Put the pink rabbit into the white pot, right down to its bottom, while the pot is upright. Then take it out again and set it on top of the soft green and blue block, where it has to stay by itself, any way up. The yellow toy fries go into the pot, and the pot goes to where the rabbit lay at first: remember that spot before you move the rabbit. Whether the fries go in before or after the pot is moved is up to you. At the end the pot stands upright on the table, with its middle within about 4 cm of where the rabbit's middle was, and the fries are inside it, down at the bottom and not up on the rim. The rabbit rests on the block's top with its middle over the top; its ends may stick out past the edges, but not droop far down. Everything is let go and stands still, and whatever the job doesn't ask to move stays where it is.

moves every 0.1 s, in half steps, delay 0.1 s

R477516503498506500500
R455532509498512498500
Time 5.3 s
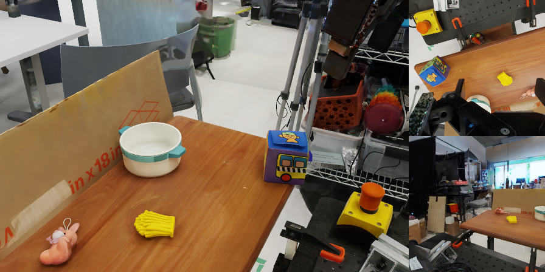C533 R537546344485598515430500428087e649485268

R416560514496522496500
R383582519493528495500
R362600524491534493493
R352606529487536492493
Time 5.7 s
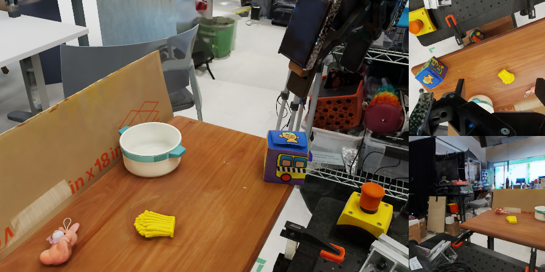C533 R530551345486598516425501433087e642479271

R345604534487538492492
R339602535485538492500
R337602535485538494495
R335604535485538494500
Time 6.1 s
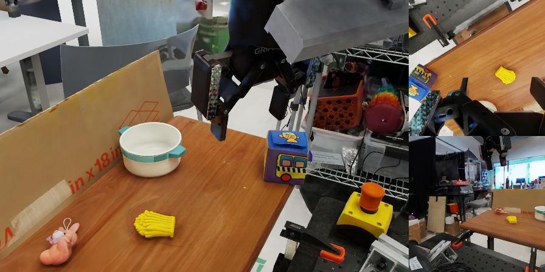C533 R510568348492599514414501449078e615464285

R335604537487538494495
R334606539489538495500
R334606539488538497495
R332606539488538499500
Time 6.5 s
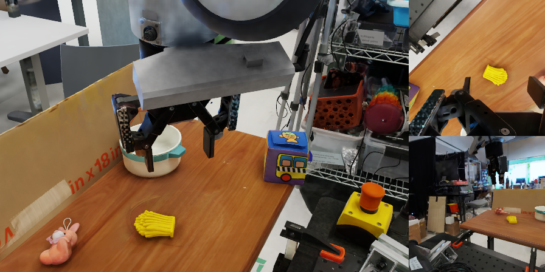C533 R490582351498600509406501466073e589461304

R334606539488538501495
R332606539490538501500
R335606535490538501495
R337606533490538499500
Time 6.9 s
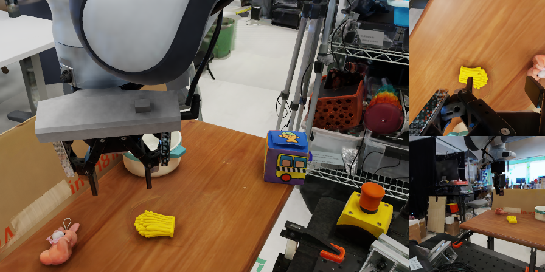C533 R469597355499600504401500484067e568470323

R359592532492532499500
R382578530494526497500
R421548525498518496500
R451522520500510496500
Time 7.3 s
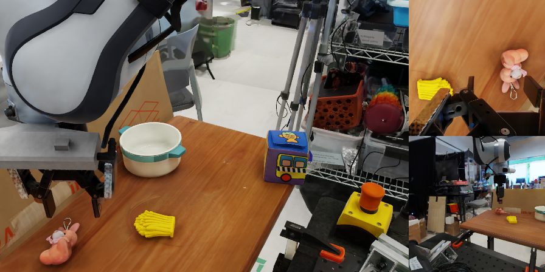C533 R451610357498600498400498499065e552483333

R474502515502506496500
R488492515504504496500
R495490511504502496500
R497492510504502496500
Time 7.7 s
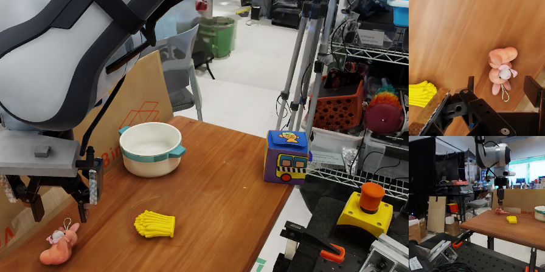C533 R447613358498600497400498501065e548488335

R499496508
R500498504
hold
hold
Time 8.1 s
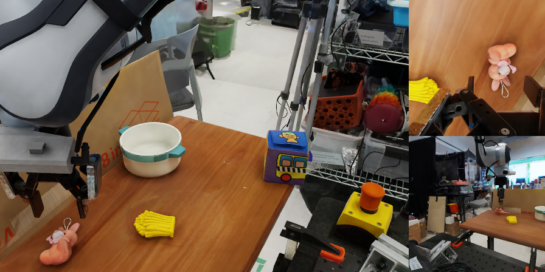C533 R446612359500600499400500502065e547488334

hold
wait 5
R494518501500492500500
R488536501500484500500
R486562500500484500500
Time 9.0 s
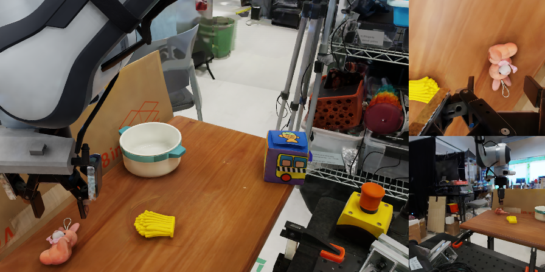C533 R447612359500600499400500501065e547489334

R486582498500488502500
R486582500500492504500
R486576502500494504500
R485548504500494504500
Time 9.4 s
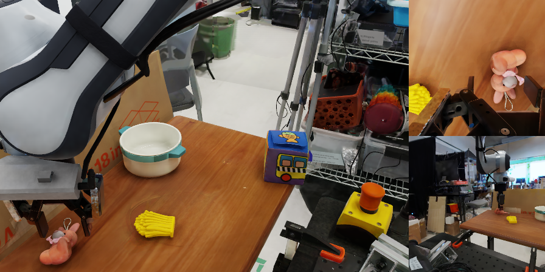C533 R447623359502600499400502497065e543493336

R485524504499496506500
R485506504499496506500
R487496505499496506500
R490496503499496506500
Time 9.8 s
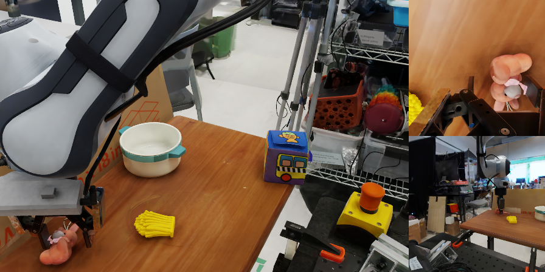C533 R446628359502600499400502497065e541497337

R492498501500496504500
R496500500500496504460
R498500500500498504460
R500500498500498502460
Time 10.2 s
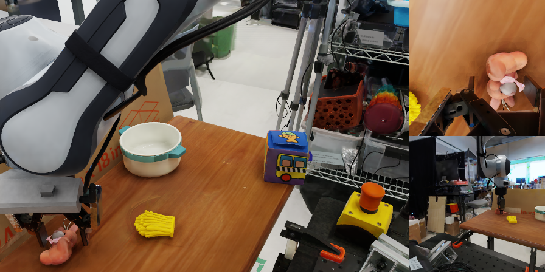C533 R445627360501600499400500495058e541497337

R502502496500500500460
R504502496498500500460
R504502496498500500464
R504502496498500500473
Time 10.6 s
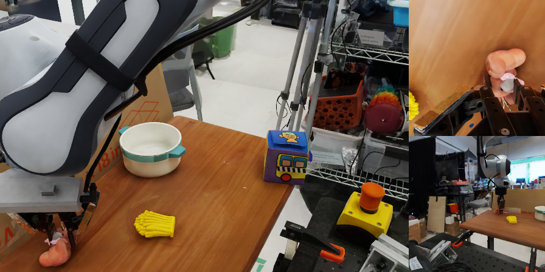C533 R444627360500600499400500495026e541497337

R504502496498502500474
R504500496500502500474
R502500496500502500475
R502498498
R502498498
R502498498
R502498498
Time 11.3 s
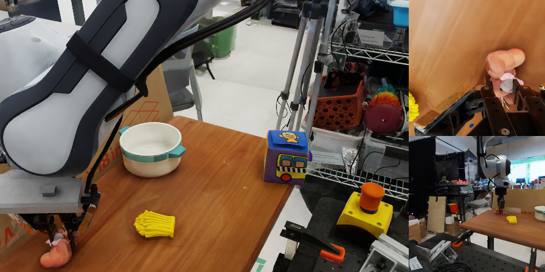C533 R444627360500600499400500495025e541497337

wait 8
R502474504
R503450508
R521422545500510500490
R539402579498518498490
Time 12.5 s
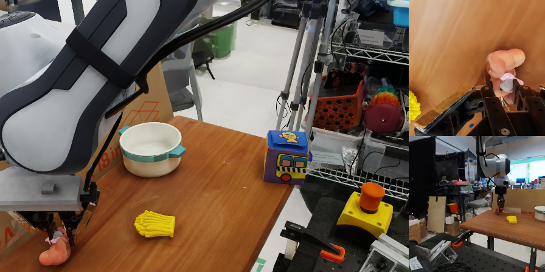C533 R444625360499600499400499496025e542495337

R561396614498528498490
R573400635498536498490
R580414642498538498490
R580428640496540496490
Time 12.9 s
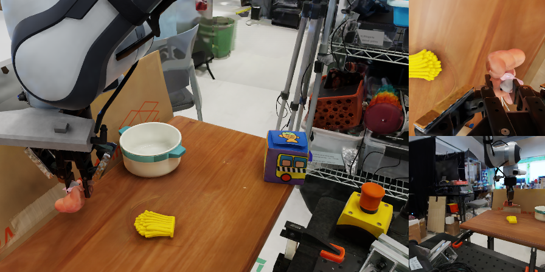C533 R449613374498600500400498509025e548489337

R578446640496540496490
R574458642496542498490
R566478645496540498490
R561492646496540498490
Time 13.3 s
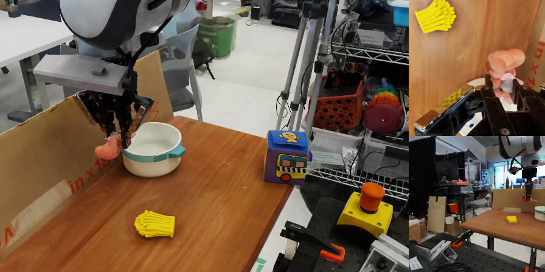C533 R464603399499600501405498532025e555485341

R543524614494526497490
R523552581494514497490
R499552542494506499490
R486540520
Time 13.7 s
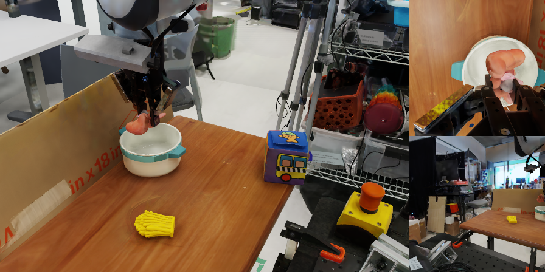C533 R473605415500600501411499546025e557487346

R479520512
R478506514
R479502512
R483502510
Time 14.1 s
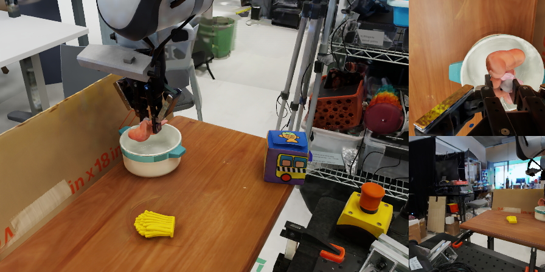C533 R473608416500600500412500547025e556490348

R487504505
R496504502
hold
R506500499
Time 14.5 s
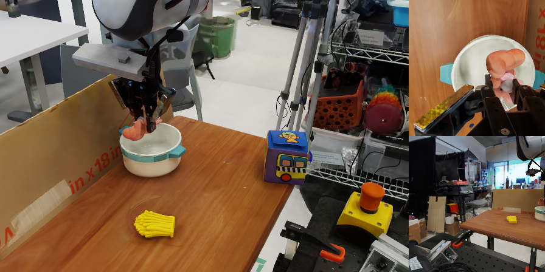C533 R470609418499600500412499547025e555492349

R506498499
R504496496
R502498496
R502498496
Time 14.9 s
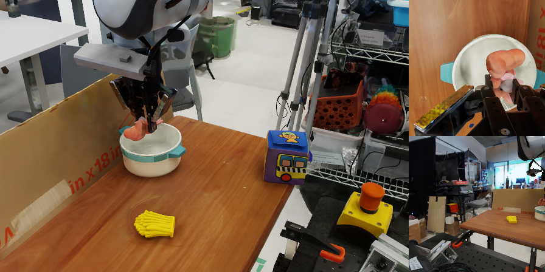C533 R471609418499600499411500546025e555492349

R502498498
R504498498
R504498498
R504498498
R506518501
R510540501
R510568501
R507594505
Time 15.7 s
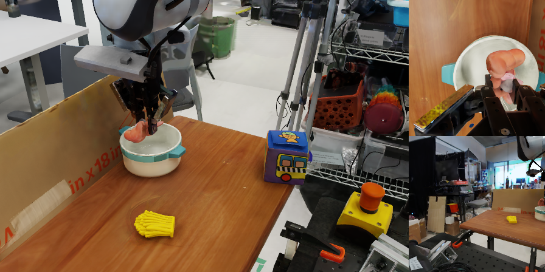C533 R471610417500600498411501546025e555493350

R501596508
R499590512
R497562512506498503490
R494534513506498503490
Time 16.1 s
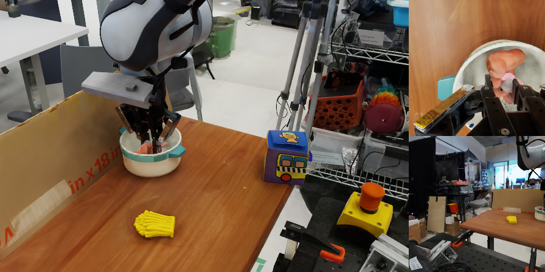C533 R473622416500600496411502546025e553497352

R492514515506498503490
R492504517508500501490
R492504517508500501530
R494504515506500501530
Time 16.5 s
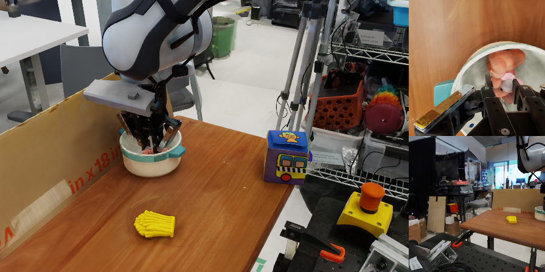C533 R473625416500600496411502546025e552499353

R495506511506500501530
R495506507506500501523
R495506505504500500515
R498506502502500498506
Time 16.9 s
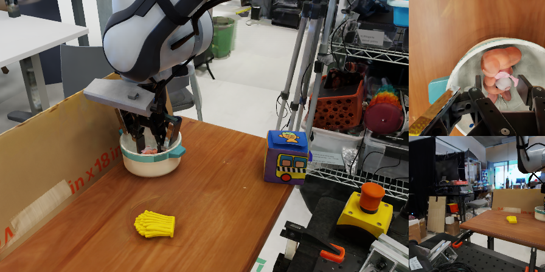C533 R472625417499600498411500546051e552499353

hold
hold
hold
hold
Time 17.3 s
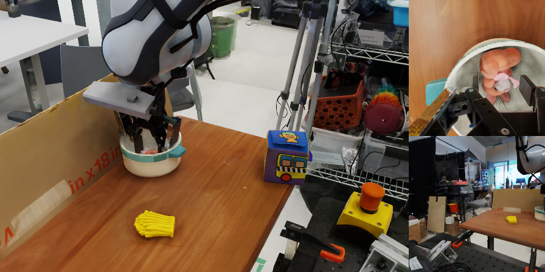C533 R472626418499600499411500545055e551500352

hold
hold
hold
hold
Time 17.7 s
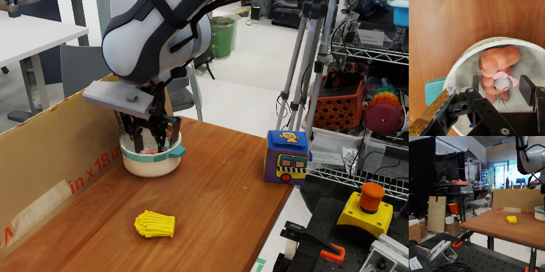C533 R472625418499600500411500546055e551500352

hold
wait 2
R502498498498500500460
R502498498498500500460
R502498498498500500460
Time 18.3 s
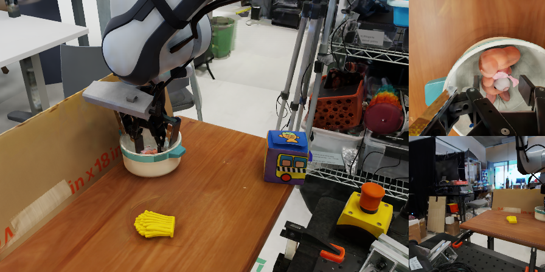C533 R472626418500600500411500546048e551500352

R502498498500500500460
R500500498500500500465
R500500498500500500472
R500500498500500500473
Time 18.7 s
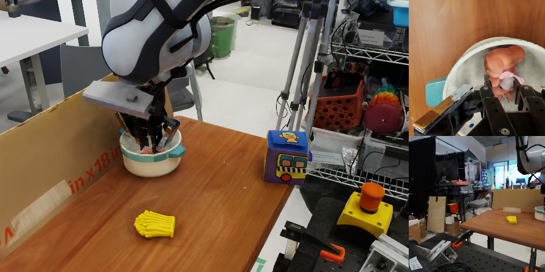C533 R472625418500600499411500546026e551500352

R500500498500500500474
R500500498500500500474
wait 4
R500474498
R500450498
R506402499500496500490
R510360497500490500490
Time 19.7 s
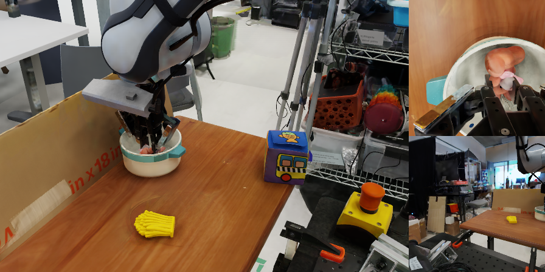C533 R472625418500600499411500546025e551499352

R555360492500480502490
R600376486498472502490
R650420477496468502490
R681456469496466502490
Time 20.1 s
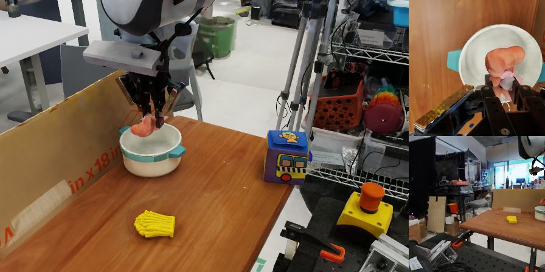C533 R477605420500600501408500539025e558489348

R690476462496464502490
R686482457497464506490
R680482457499462508490
R678480456499464508490
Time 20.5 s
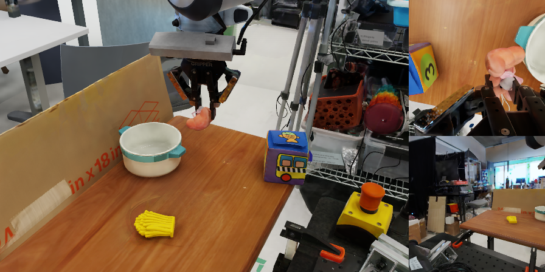C533 R504602419504600499403504523025e571477343

R674478458501464510490
R672476460501466510490
R647478467503470510490
R624478470503474508490
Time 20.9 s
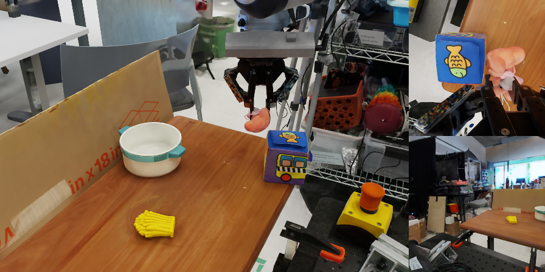C533 R526601415504600497400504508025e581469336

R575484477503484508490
R536488482503490508490
R509492489503494510490
R499494494503496510490
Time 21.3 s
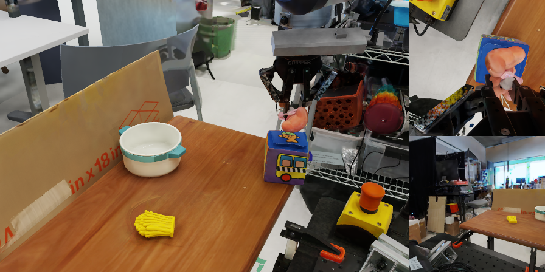C533 R542599412504600497400504499025e587465329

R496496498503498510490
R498496500503498508490
R500494500503498506490
R504494500
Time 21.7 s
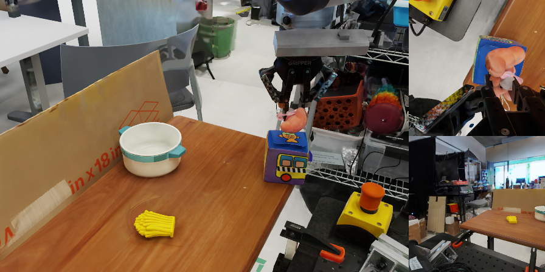C533 R541599412501600498400501497025e588465328

R504496500
hold
hold
hold
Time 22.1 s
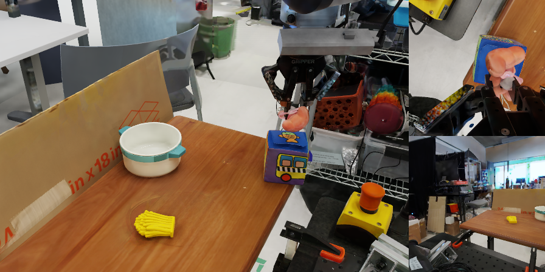C533 R542598412500600499400500497024e588464327

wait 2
R496520504
R493538505
R493552505
R493562505
R493550505
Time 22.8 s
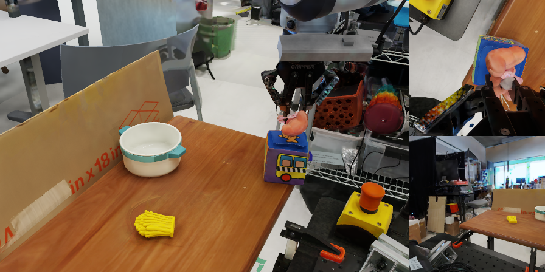C533 R541601412499600499400499497024e588465329

R495534505
R495518505
R495508507
R495504507500500498533
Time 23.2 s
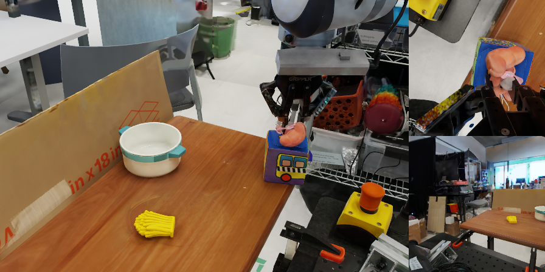C533 R541606411499600499400499497024e586466332

R495504507500500498534
R495504507500500498533
R497504508500500498526
R497504506500500498518
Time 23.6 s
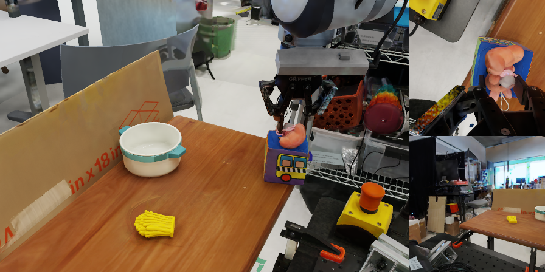C533 R541606412499600499400499497044e586467332

R498504504500500498510
hold
hold
hold
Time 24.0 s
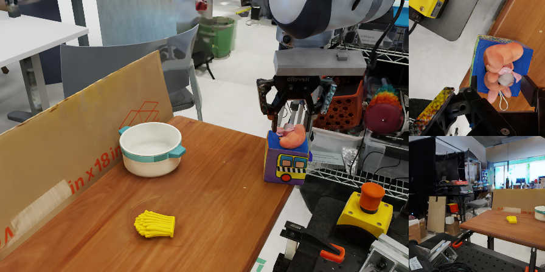C533 R541607412499600499400499496058e586467333

hold
hold
hold
hold
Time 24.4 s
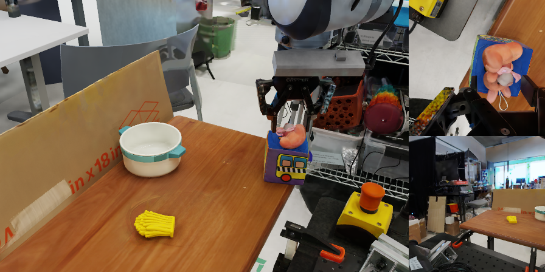C533 R540607413500600499400500497058e586467333

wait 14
R502468498
R502440498
R484404484500480500500
R463378472500458500500
R422408441500430502500
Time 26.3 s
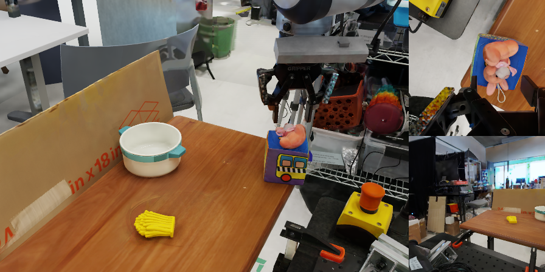C533 R540599412501600499400500493058e587465329

R389450417498414502500
R369500400498404502506
R361536393496402502506
R365558396496400502508
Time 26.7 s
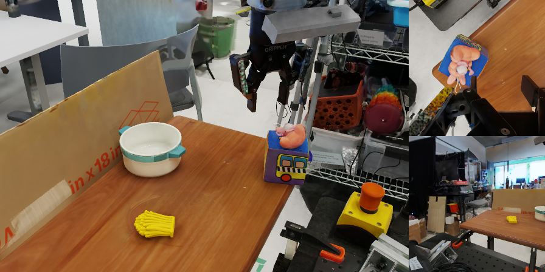C533 R525589401501600500411501455061e587463321

R366570406498400502500
R367584416498398504505
R364590420500398504500
R364596426498398504505
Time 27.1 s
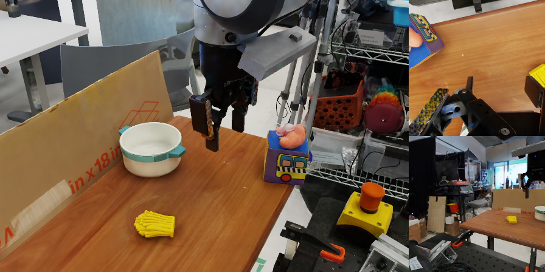C533 R506597384502600500443501418068e581465322

R361598429498400504500
R374588441498414504500
R389578453495428505500
R420554477495452505500
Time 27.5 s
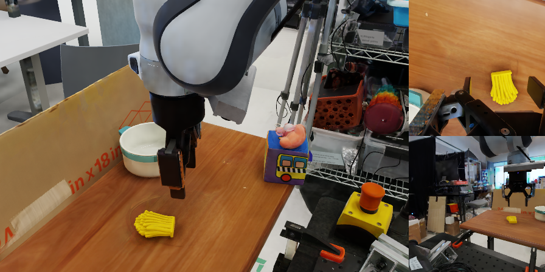C533 R490608372504600501486501401072e571470328

R446534496497472506500
R465520508497486506500
R475512509499492506500
R479510506499494506500
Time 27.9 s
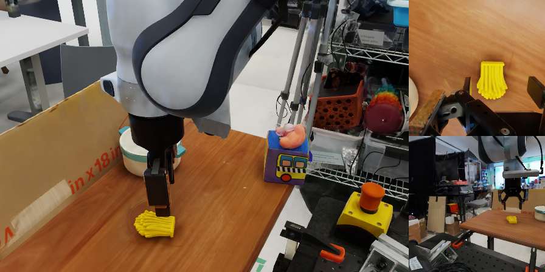C533 R485613369504600500500500400072e566473332

R481510504497494506500
R483510504497496506500
R488508503
R492506501
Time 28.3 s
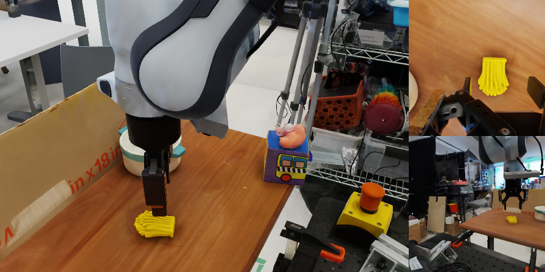C533 R483614370502600500503500400072e566474333

hold
hold
R500496496
R502496496
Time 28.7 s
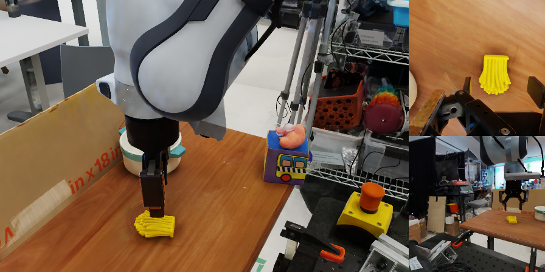C533 R482615371501600500503500400072e565475334

R502496496
R502498498
R502498498
R502498498
R502498498
R504498498
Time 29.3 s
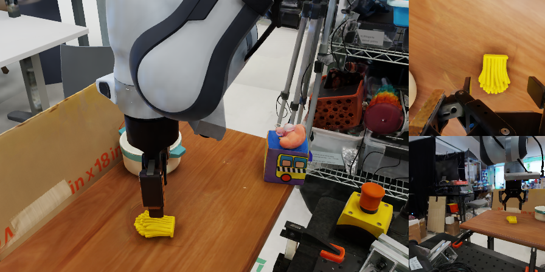C533 R482614370501600499503499400072e565475334

R504526500
R502556500
R502582502
R504600504
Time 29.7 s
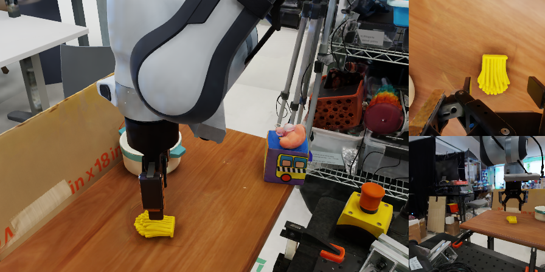C533 R482617370500600498502498400072e564476335

R503580506
R499554506
R495526507506500497500
R491510509506500497500
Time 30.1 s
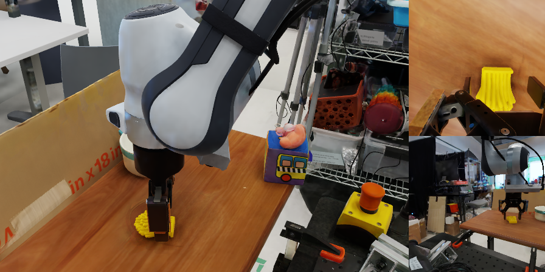C533 R483627369500600496503496400072e561480339

R493504509508500497500
R495506509506500497500
R497508506504500496460
R500508504502500498460
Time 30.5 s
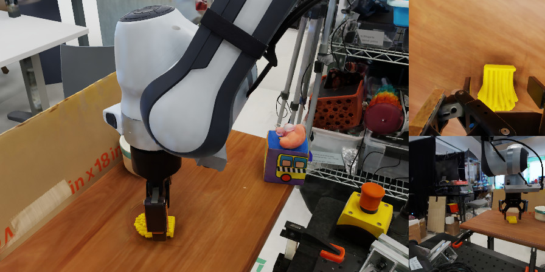C533 R482627370500600499503499400071e560481339

R502506504502500498460
R502504502500500500460
R500502502500500500460
R502500500500500500460
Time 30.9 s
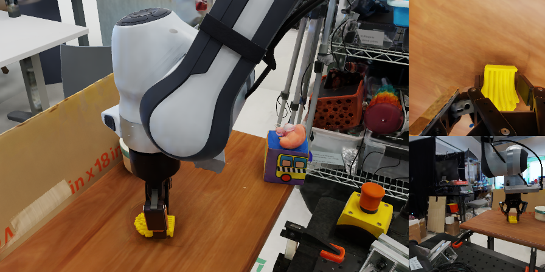C533 R482628371501600500503500400050e559481339

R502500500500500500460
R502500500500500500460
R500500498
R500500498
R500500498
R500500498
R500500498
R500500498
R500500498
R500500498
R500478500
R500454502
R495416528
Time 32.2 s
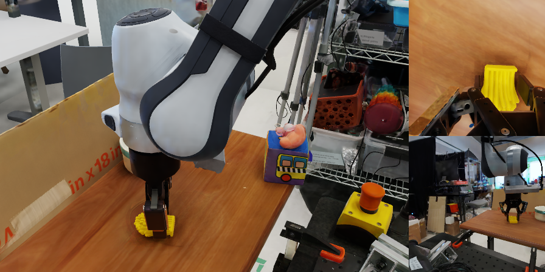C533 R482628371501600500503500400050e559481339

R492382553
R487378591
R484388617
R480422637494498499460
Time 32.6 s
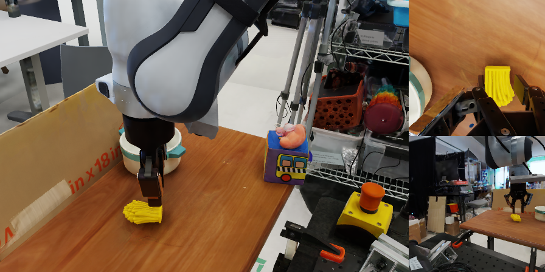C533 R479615380501600503502503400037e562478338

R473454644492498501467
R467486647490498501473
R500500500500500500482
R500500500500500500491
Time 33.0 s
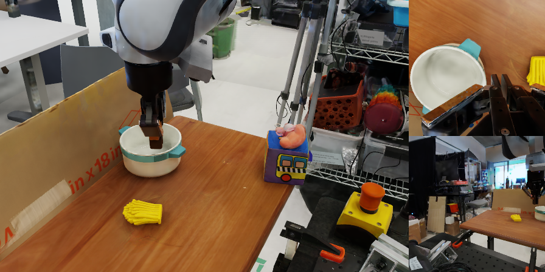C533 R478606402501600505501505400004e564480342

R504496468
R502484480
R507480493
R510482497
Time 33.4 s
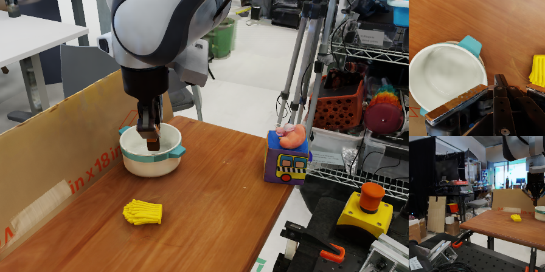C533 R477608400502600504501504400000e562482343

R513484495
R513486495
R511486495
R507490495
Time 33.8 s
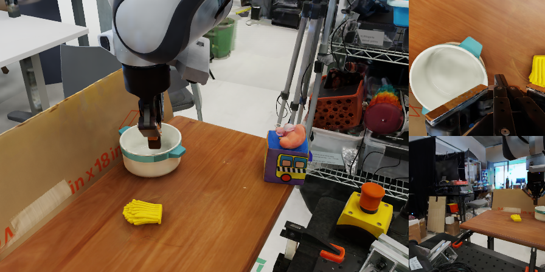C533 R477607400502600504501504400000e563481342

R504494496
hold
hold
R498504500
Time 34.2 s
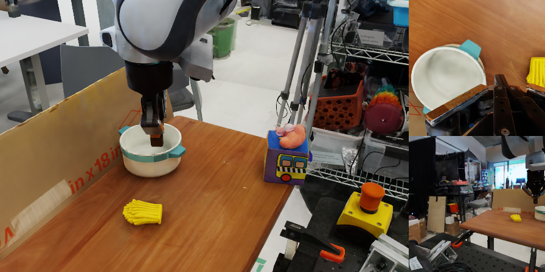C533 R478606400502600505501505400000e564479341

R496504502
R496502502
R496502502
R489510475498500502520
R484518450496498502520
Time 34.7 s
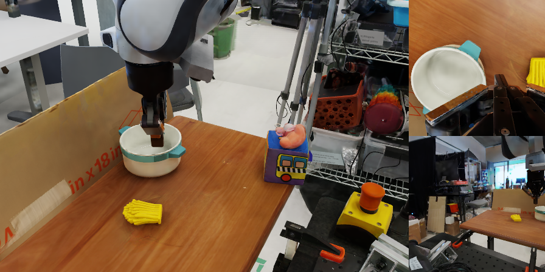C533 R479606400502600505501505400001e564479341

R475530406494496501540
R467538373492496501540
R467536371492496501540
R473532384494498501540
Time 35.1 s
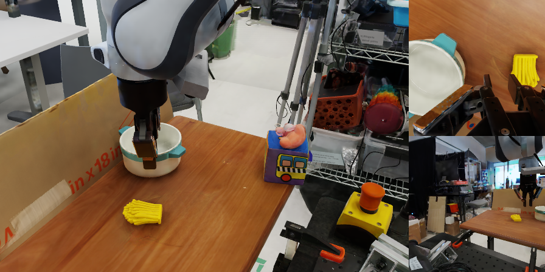C533 R475610388501600503504503400031e562479339

R484518428496500502538
R494508461498500502530
R498500486498502502521
R499496494500502502513
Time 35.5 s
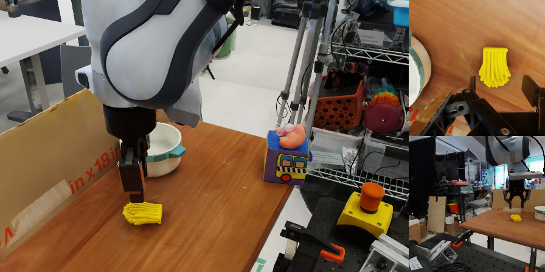C533 R473614377501600501505501400065e561479337

R499494494500502500505
R501496494
R501496494
R501496494
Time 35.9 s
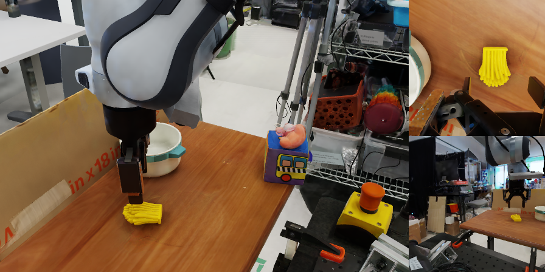C533 R473614377500600501505501400074e561479337

R501496494
R501498494
R500498496
hold
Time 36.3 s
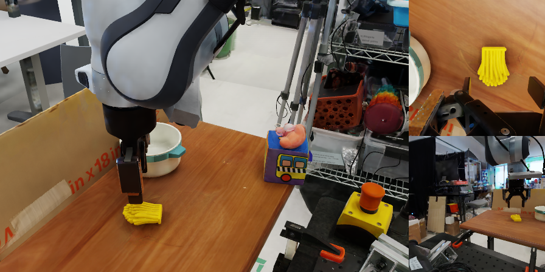C533 R473613377500600501504501400074e561479337

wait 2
R500520502498494498500
R497538506496490498500
R495566505496490498500
R493590507496490498500
R488596513498492500500
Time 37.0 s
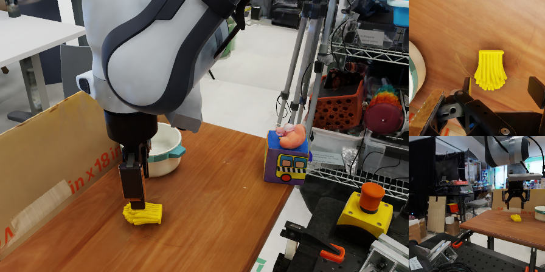C533 R474616375501600499506499400074e560480338

R486590518500492502500
R483566524504492502500
R481542524504492502500
R481522524506492501500
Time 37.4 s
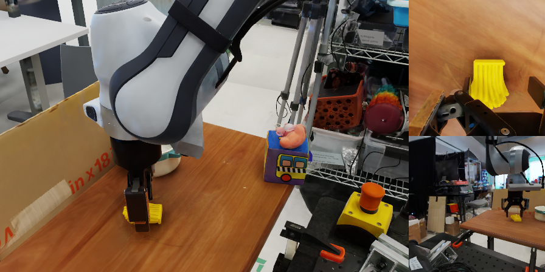C533 R474627374502600497506496400074e556485341

R483514524506492501500
R485512524506492501500
R487514523506492501500
R490514519504494500460
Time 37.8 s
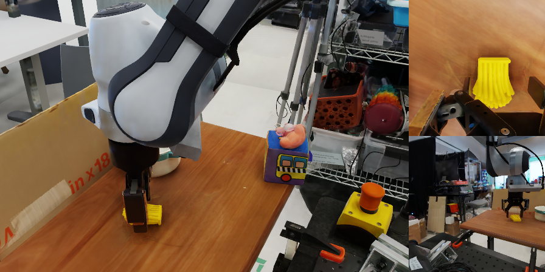C533 R473627375501600498507498400074e555486342

R492512513502496500460
R493508507502498500460
R496504504500500500460
R498500500500500500460
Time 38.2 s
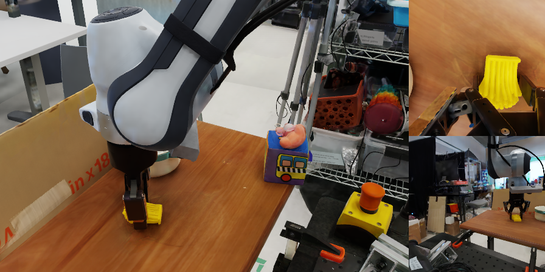C533 R472629377501600499509499400054e554487343

R502500498500500500460
R502500498500500500460
R502500496
R502500498
R502500498
R502500498
R502500498
R502500498
R502500498
R502500498
R502500498
R502500498
R502500498
R502500498
R502500498
R502500498
R502500498
R502500498
R502500498
R504480498
R504460500
R503426525
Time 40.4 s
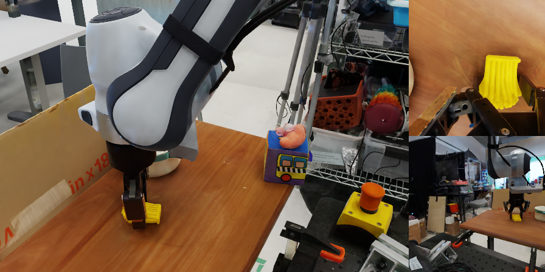C533 R472629377501600499509499400054e554487343

R503394547
R505374577
R505368597
R500392617494502499490
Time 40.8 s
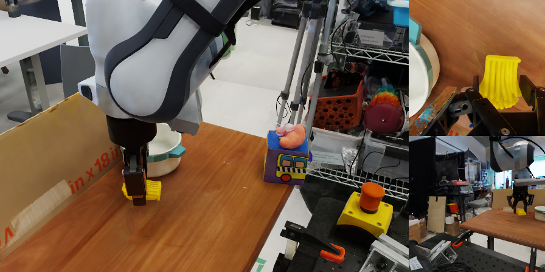C533 R472618385501600502510502401054e558484341

R497422629492502499490
R493466632490502499490
R488502634490502501490
R483526615490502501490
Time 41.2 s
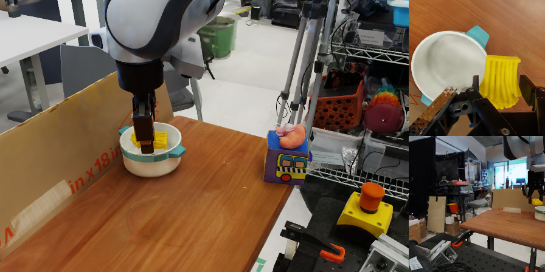C533 R474607404501600504510504401054e561483344

R479538596488502501490
R477526560488500501490
R478510532490500501490
R480496514492502501490
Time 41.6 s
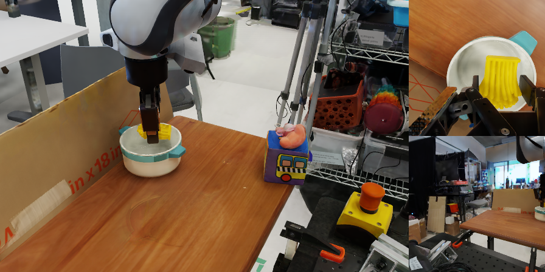C533 R474612417501600503510503401054e559491351

R485488504492502501490
R488484501492502501490
R490486499492502499490
R490488497492502501490
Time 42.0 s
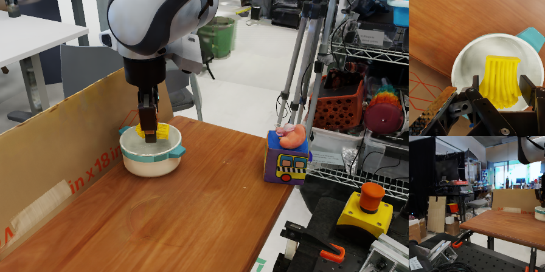C533 R473612419501600502509502400054e558493353

R492494497
R494500497
R498504500
R502504500
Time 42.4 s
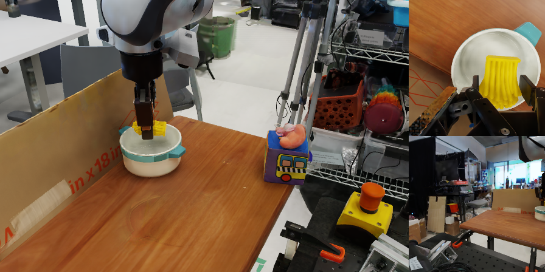C533 R471611418501600499509499400054e557493353

R504502500
hold
hold
hold
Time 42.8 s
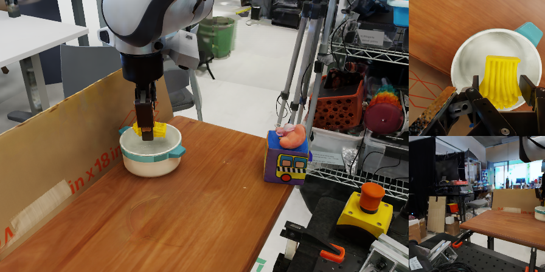C533 R472612419501600499508499400054e557494354

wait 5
R502516500
R504534500
R504558500
R504580502
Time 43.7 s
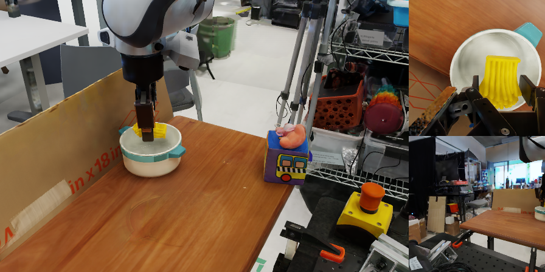C533 R472613418501600498509498400054e557495354

R503584506
R503580510
R502554514506498501490
R500532514506498499490
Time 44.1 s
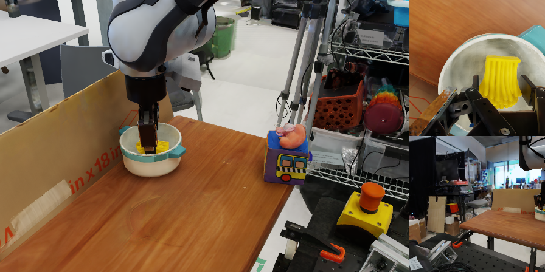C533 R473623417501600496508496400054e556499356

R498514516508498499490
R496506516508498499490
R496504516508498499514
R496504516508498499507
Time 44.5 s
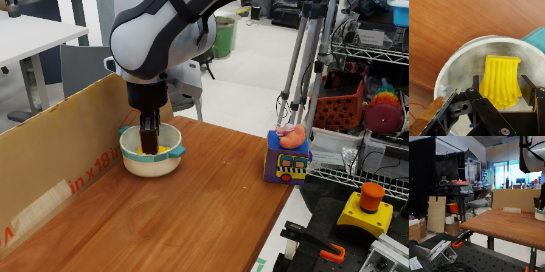C533 R473625417501600496508496400054e556500357

R498506514506498499507
R497506510
R497506506
R496504504
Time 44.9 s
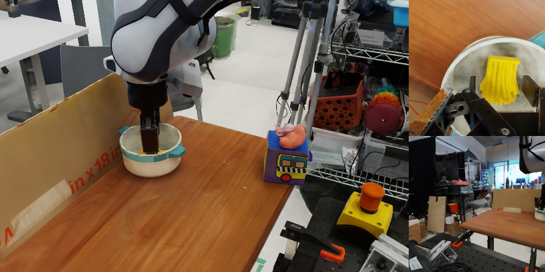C533 R473625418501600498510498400061e555500357

R498504502
hold
hold
hold
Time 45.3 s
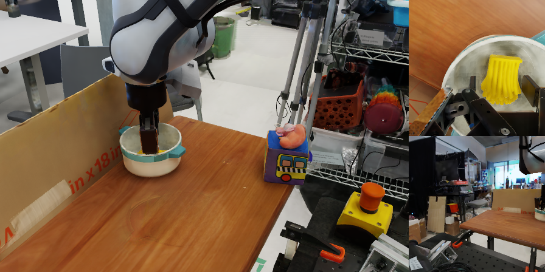C533 R472626419501600499510499401061e555501356

hold
hold
hold
hold
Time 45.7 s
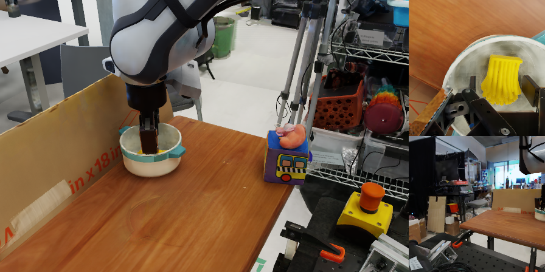C533 R472626419501600499509499400061e555501356

hold
R500474498
R500450500
R504410486500500500495
R508376469498500500495
R517380423496500498472
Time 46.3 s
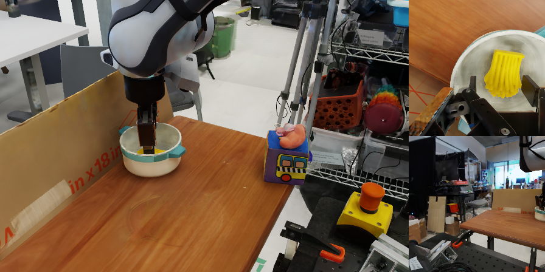C533 R471621421500600501509501400058e555498355

R526396380494500497476
R532456379494500497478
R536506396493502495487
R534522432494502497500
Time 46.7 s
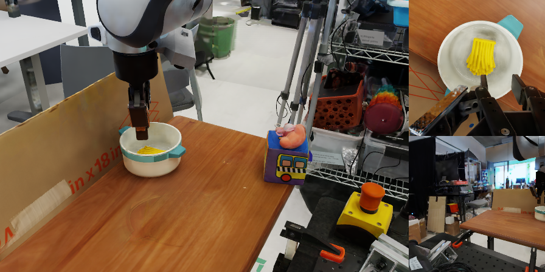C533 R470608411500600502510502400034e558489349

R525522461
R521508478
R516498486
R513494489
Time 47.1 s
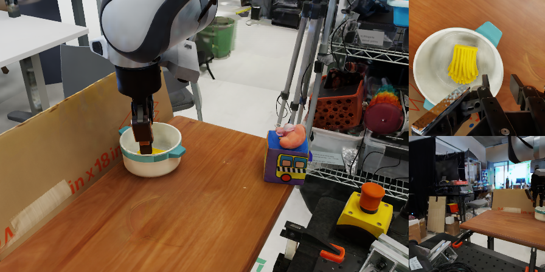C533 R472612405502600500510500400032e559487348

R513492489
R511492489
R509492489
R507494493
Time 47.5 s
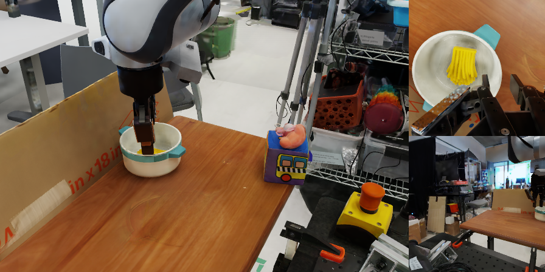C533 R473611405502600500509500400032e559487347

R503498494
R500500498
hold
R498502502
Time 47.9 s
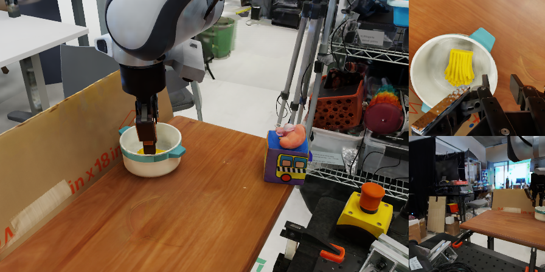C533 R474610404501600500508500400032e560485346

R496502502
R496502502
R496502502
R496502502
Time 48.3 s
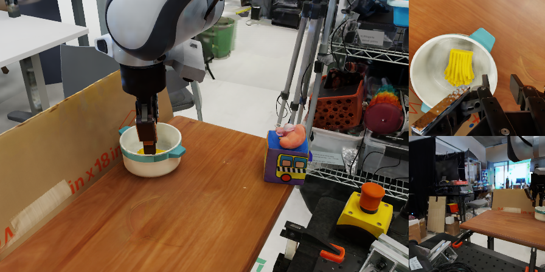C533 R474610404501600500508499400032e560485346

R496502502
R496502502
R498522502
R498544502
R498560502
R500570502
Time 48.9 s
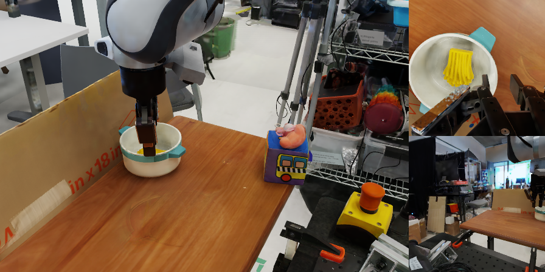C533 R474612404501600499509499400032e560486347

R500554504
R500534504
R499514506
R499502508
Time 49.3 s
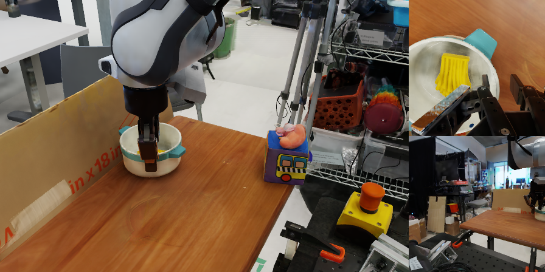C533 R474620403500600498508498400032e558490349

R499500508504498498468
R499500508502498498468
R499500508502498498470
R499500506502498498479
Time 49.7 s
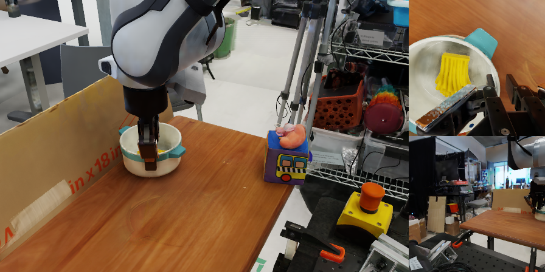C533 R474620403500600498509498400016e558490349

R502502504502500496488
R502504500500500496492
R506508497500502496493
R506508497500502498493
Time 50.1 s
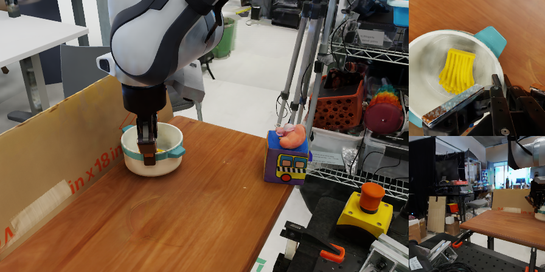C533 R473619404500600499510499400007e558490349

R504508496
R504506496
R504506496
R504506496
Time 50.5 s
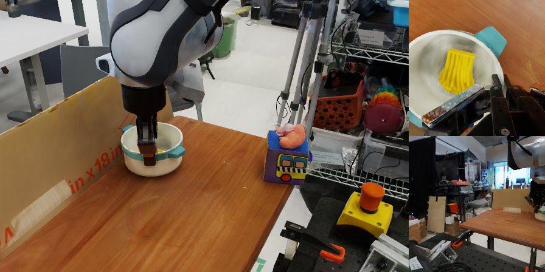C533 R473619404500600500510500400007e558490349

R504506496
R504506496
R504506496
R504506496
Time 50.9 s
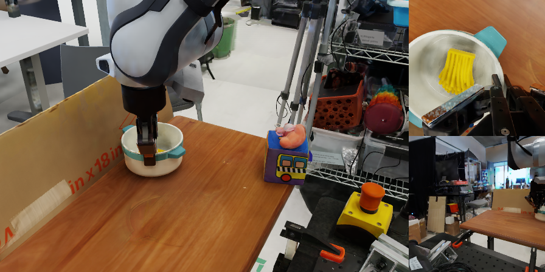C533 R473620404500600500509500400007e558490349

R504506496
R504506498
R504504498
R504504498
R504504498
R504504498
R504504498
R504504498
R504504498
R503480492
R503456488
R498444451
R492432412
R482436375
R477438352
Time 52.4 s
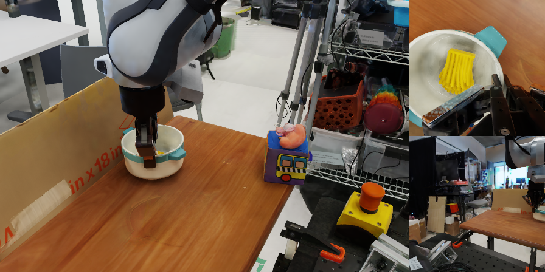C533 R474618399502600499508499400007e558488347

R469442349
R465446355
R449450365503498506493
R438452372503498508493
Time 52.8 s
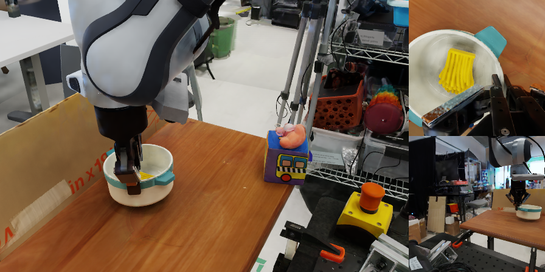C533 R470616377505600498508498400007e556483339

R421454382503498508493
R410456389503500508493
R401464398503500508493
R395472403503498508493
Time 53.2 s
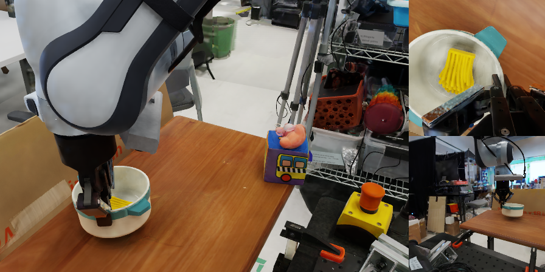C533 R461614358504600498508498400007e553482332

R408492429501498506493
R423510451
R442514477
R456512495
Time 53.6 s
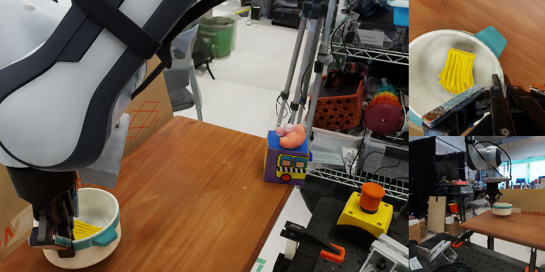C533 R452617345503600499508498400007e548485329

R463506504501498506493
R467504506501498506493
R471504505501498506493
R473502503501498506493
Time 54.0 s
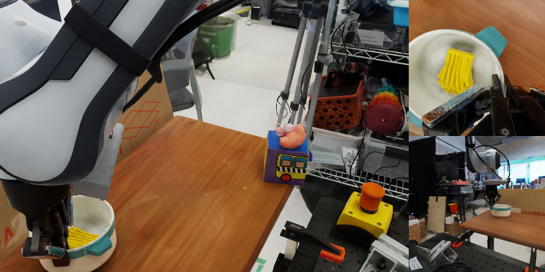C533 R450619345504600499508499400007e546487330

R473502503501496506493
R473502503499496506493
R473502503499496506493
R473502503499498506493
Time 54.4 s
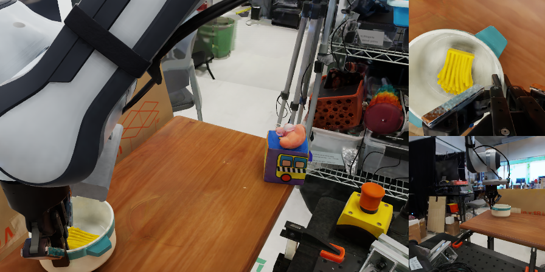C533 R450619345504600499508499400007e545487330

R473502503499496506493
R473500503499496506493
R475500503499496506493
R475500503499496506493
R475500503499496506493
R475500503499496506493
R475500503499496506493
R480502502499496506493
R484502500
R486500498
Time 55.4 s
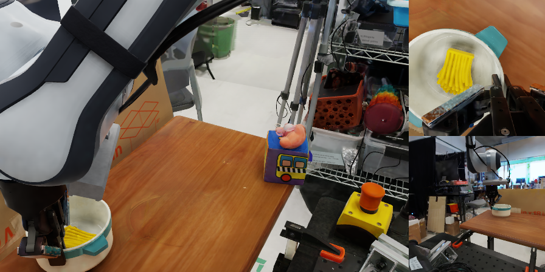C533 R448619345503600499507499400007e545488330

R486500498
R486500498
R486500498
R486500498
R486500498
R486500498
R486500498
R486500498
R486500498
R486500498500496504523
R486500498500496504523
R486500498500496504523
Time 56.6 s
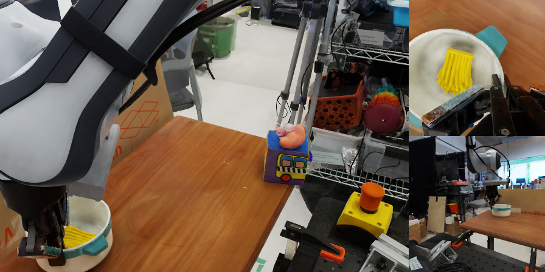C533 R448620345503600499508499400011e545488330

R488492501500498504515
R492482503502498502506
R496478502
R500480500
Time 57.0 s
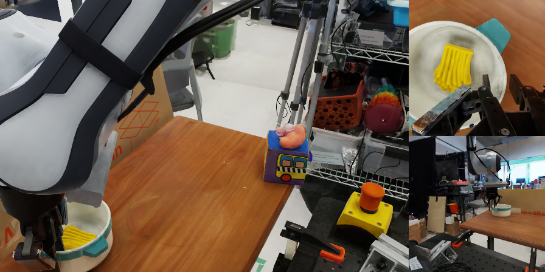C533 R446621345501600499509498400030e544490331

R506486499
R510490499
R512494499
R514496500
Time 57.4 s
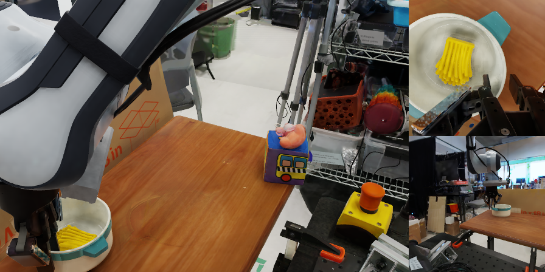C533 R445620345500600499509499400030e544489330

R514498500
R512478499
R508458499
R506424501500500500506
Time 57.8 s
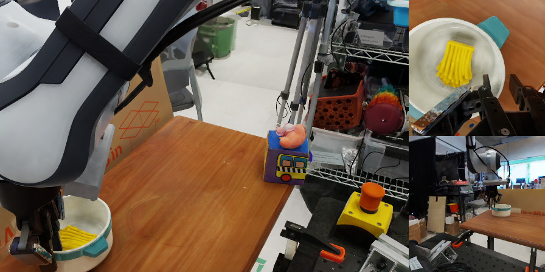C533 R446618345501600500509499400030e545488330

R504400498498500500506
R503386492498500502527
R503380488496502502521
R504396486494502501532
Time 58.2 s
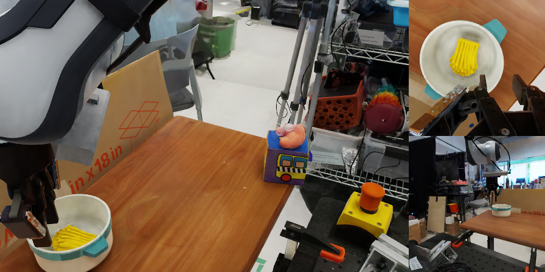C533 R446607347502600502510502400038e548484327

R503414488492502501523
R501450490492500501515
R499478492492500501507
R495498491492500501500
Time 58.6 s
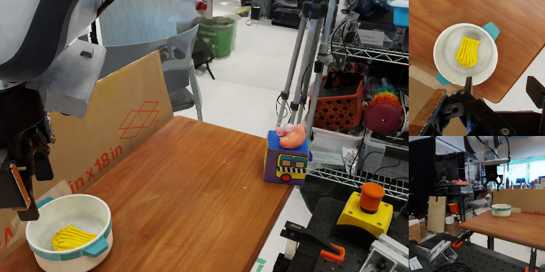C533 R447592346502600503509503400070e554477324

R495506489490500501500
R493506489490500501500
R493506489490502501500
R493506493492502501500
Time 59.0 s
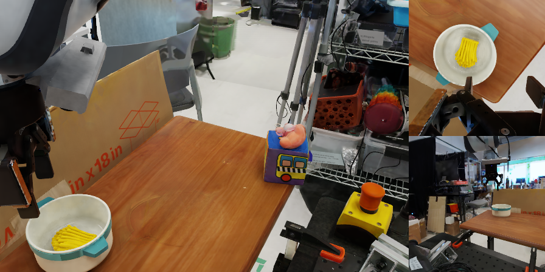C533 R447591346502600502509502400070e555477324

R493506495
R492506497
R492502499
R490500501
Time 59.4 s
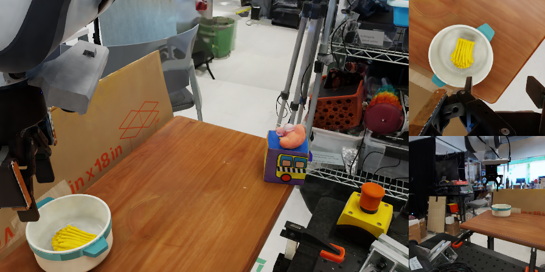C533 R448592345502600499509499400070e555478325

R492498501
R494498501
hold
hold
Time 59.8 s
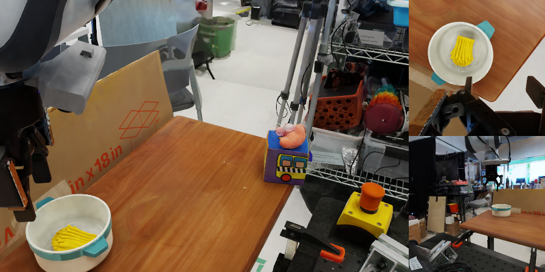C533 R446592345501600499509498400070e554478325

hold
hold
hold
hold
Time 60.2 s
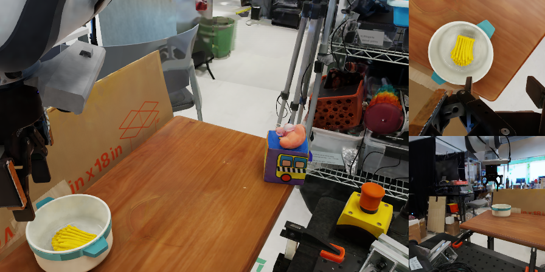C533 R446592345501600499509498400070e554478325

hold
hold
hold
hold
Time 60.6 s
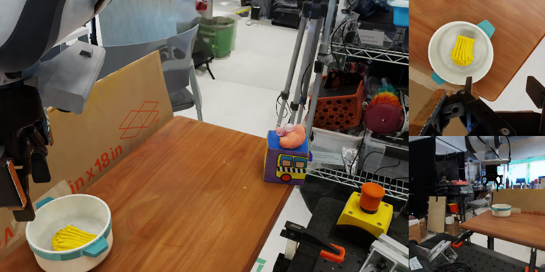C533 R446592345501600499509498400070e554478325

hold
hold
hold
hold
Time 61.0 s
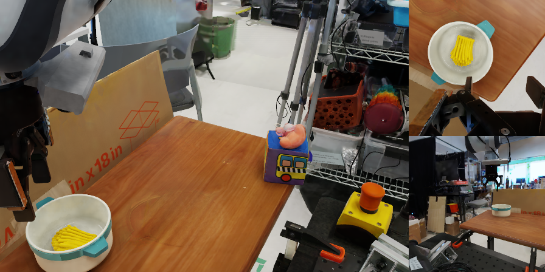C533 R446592345501600499509498400070e554478325

done
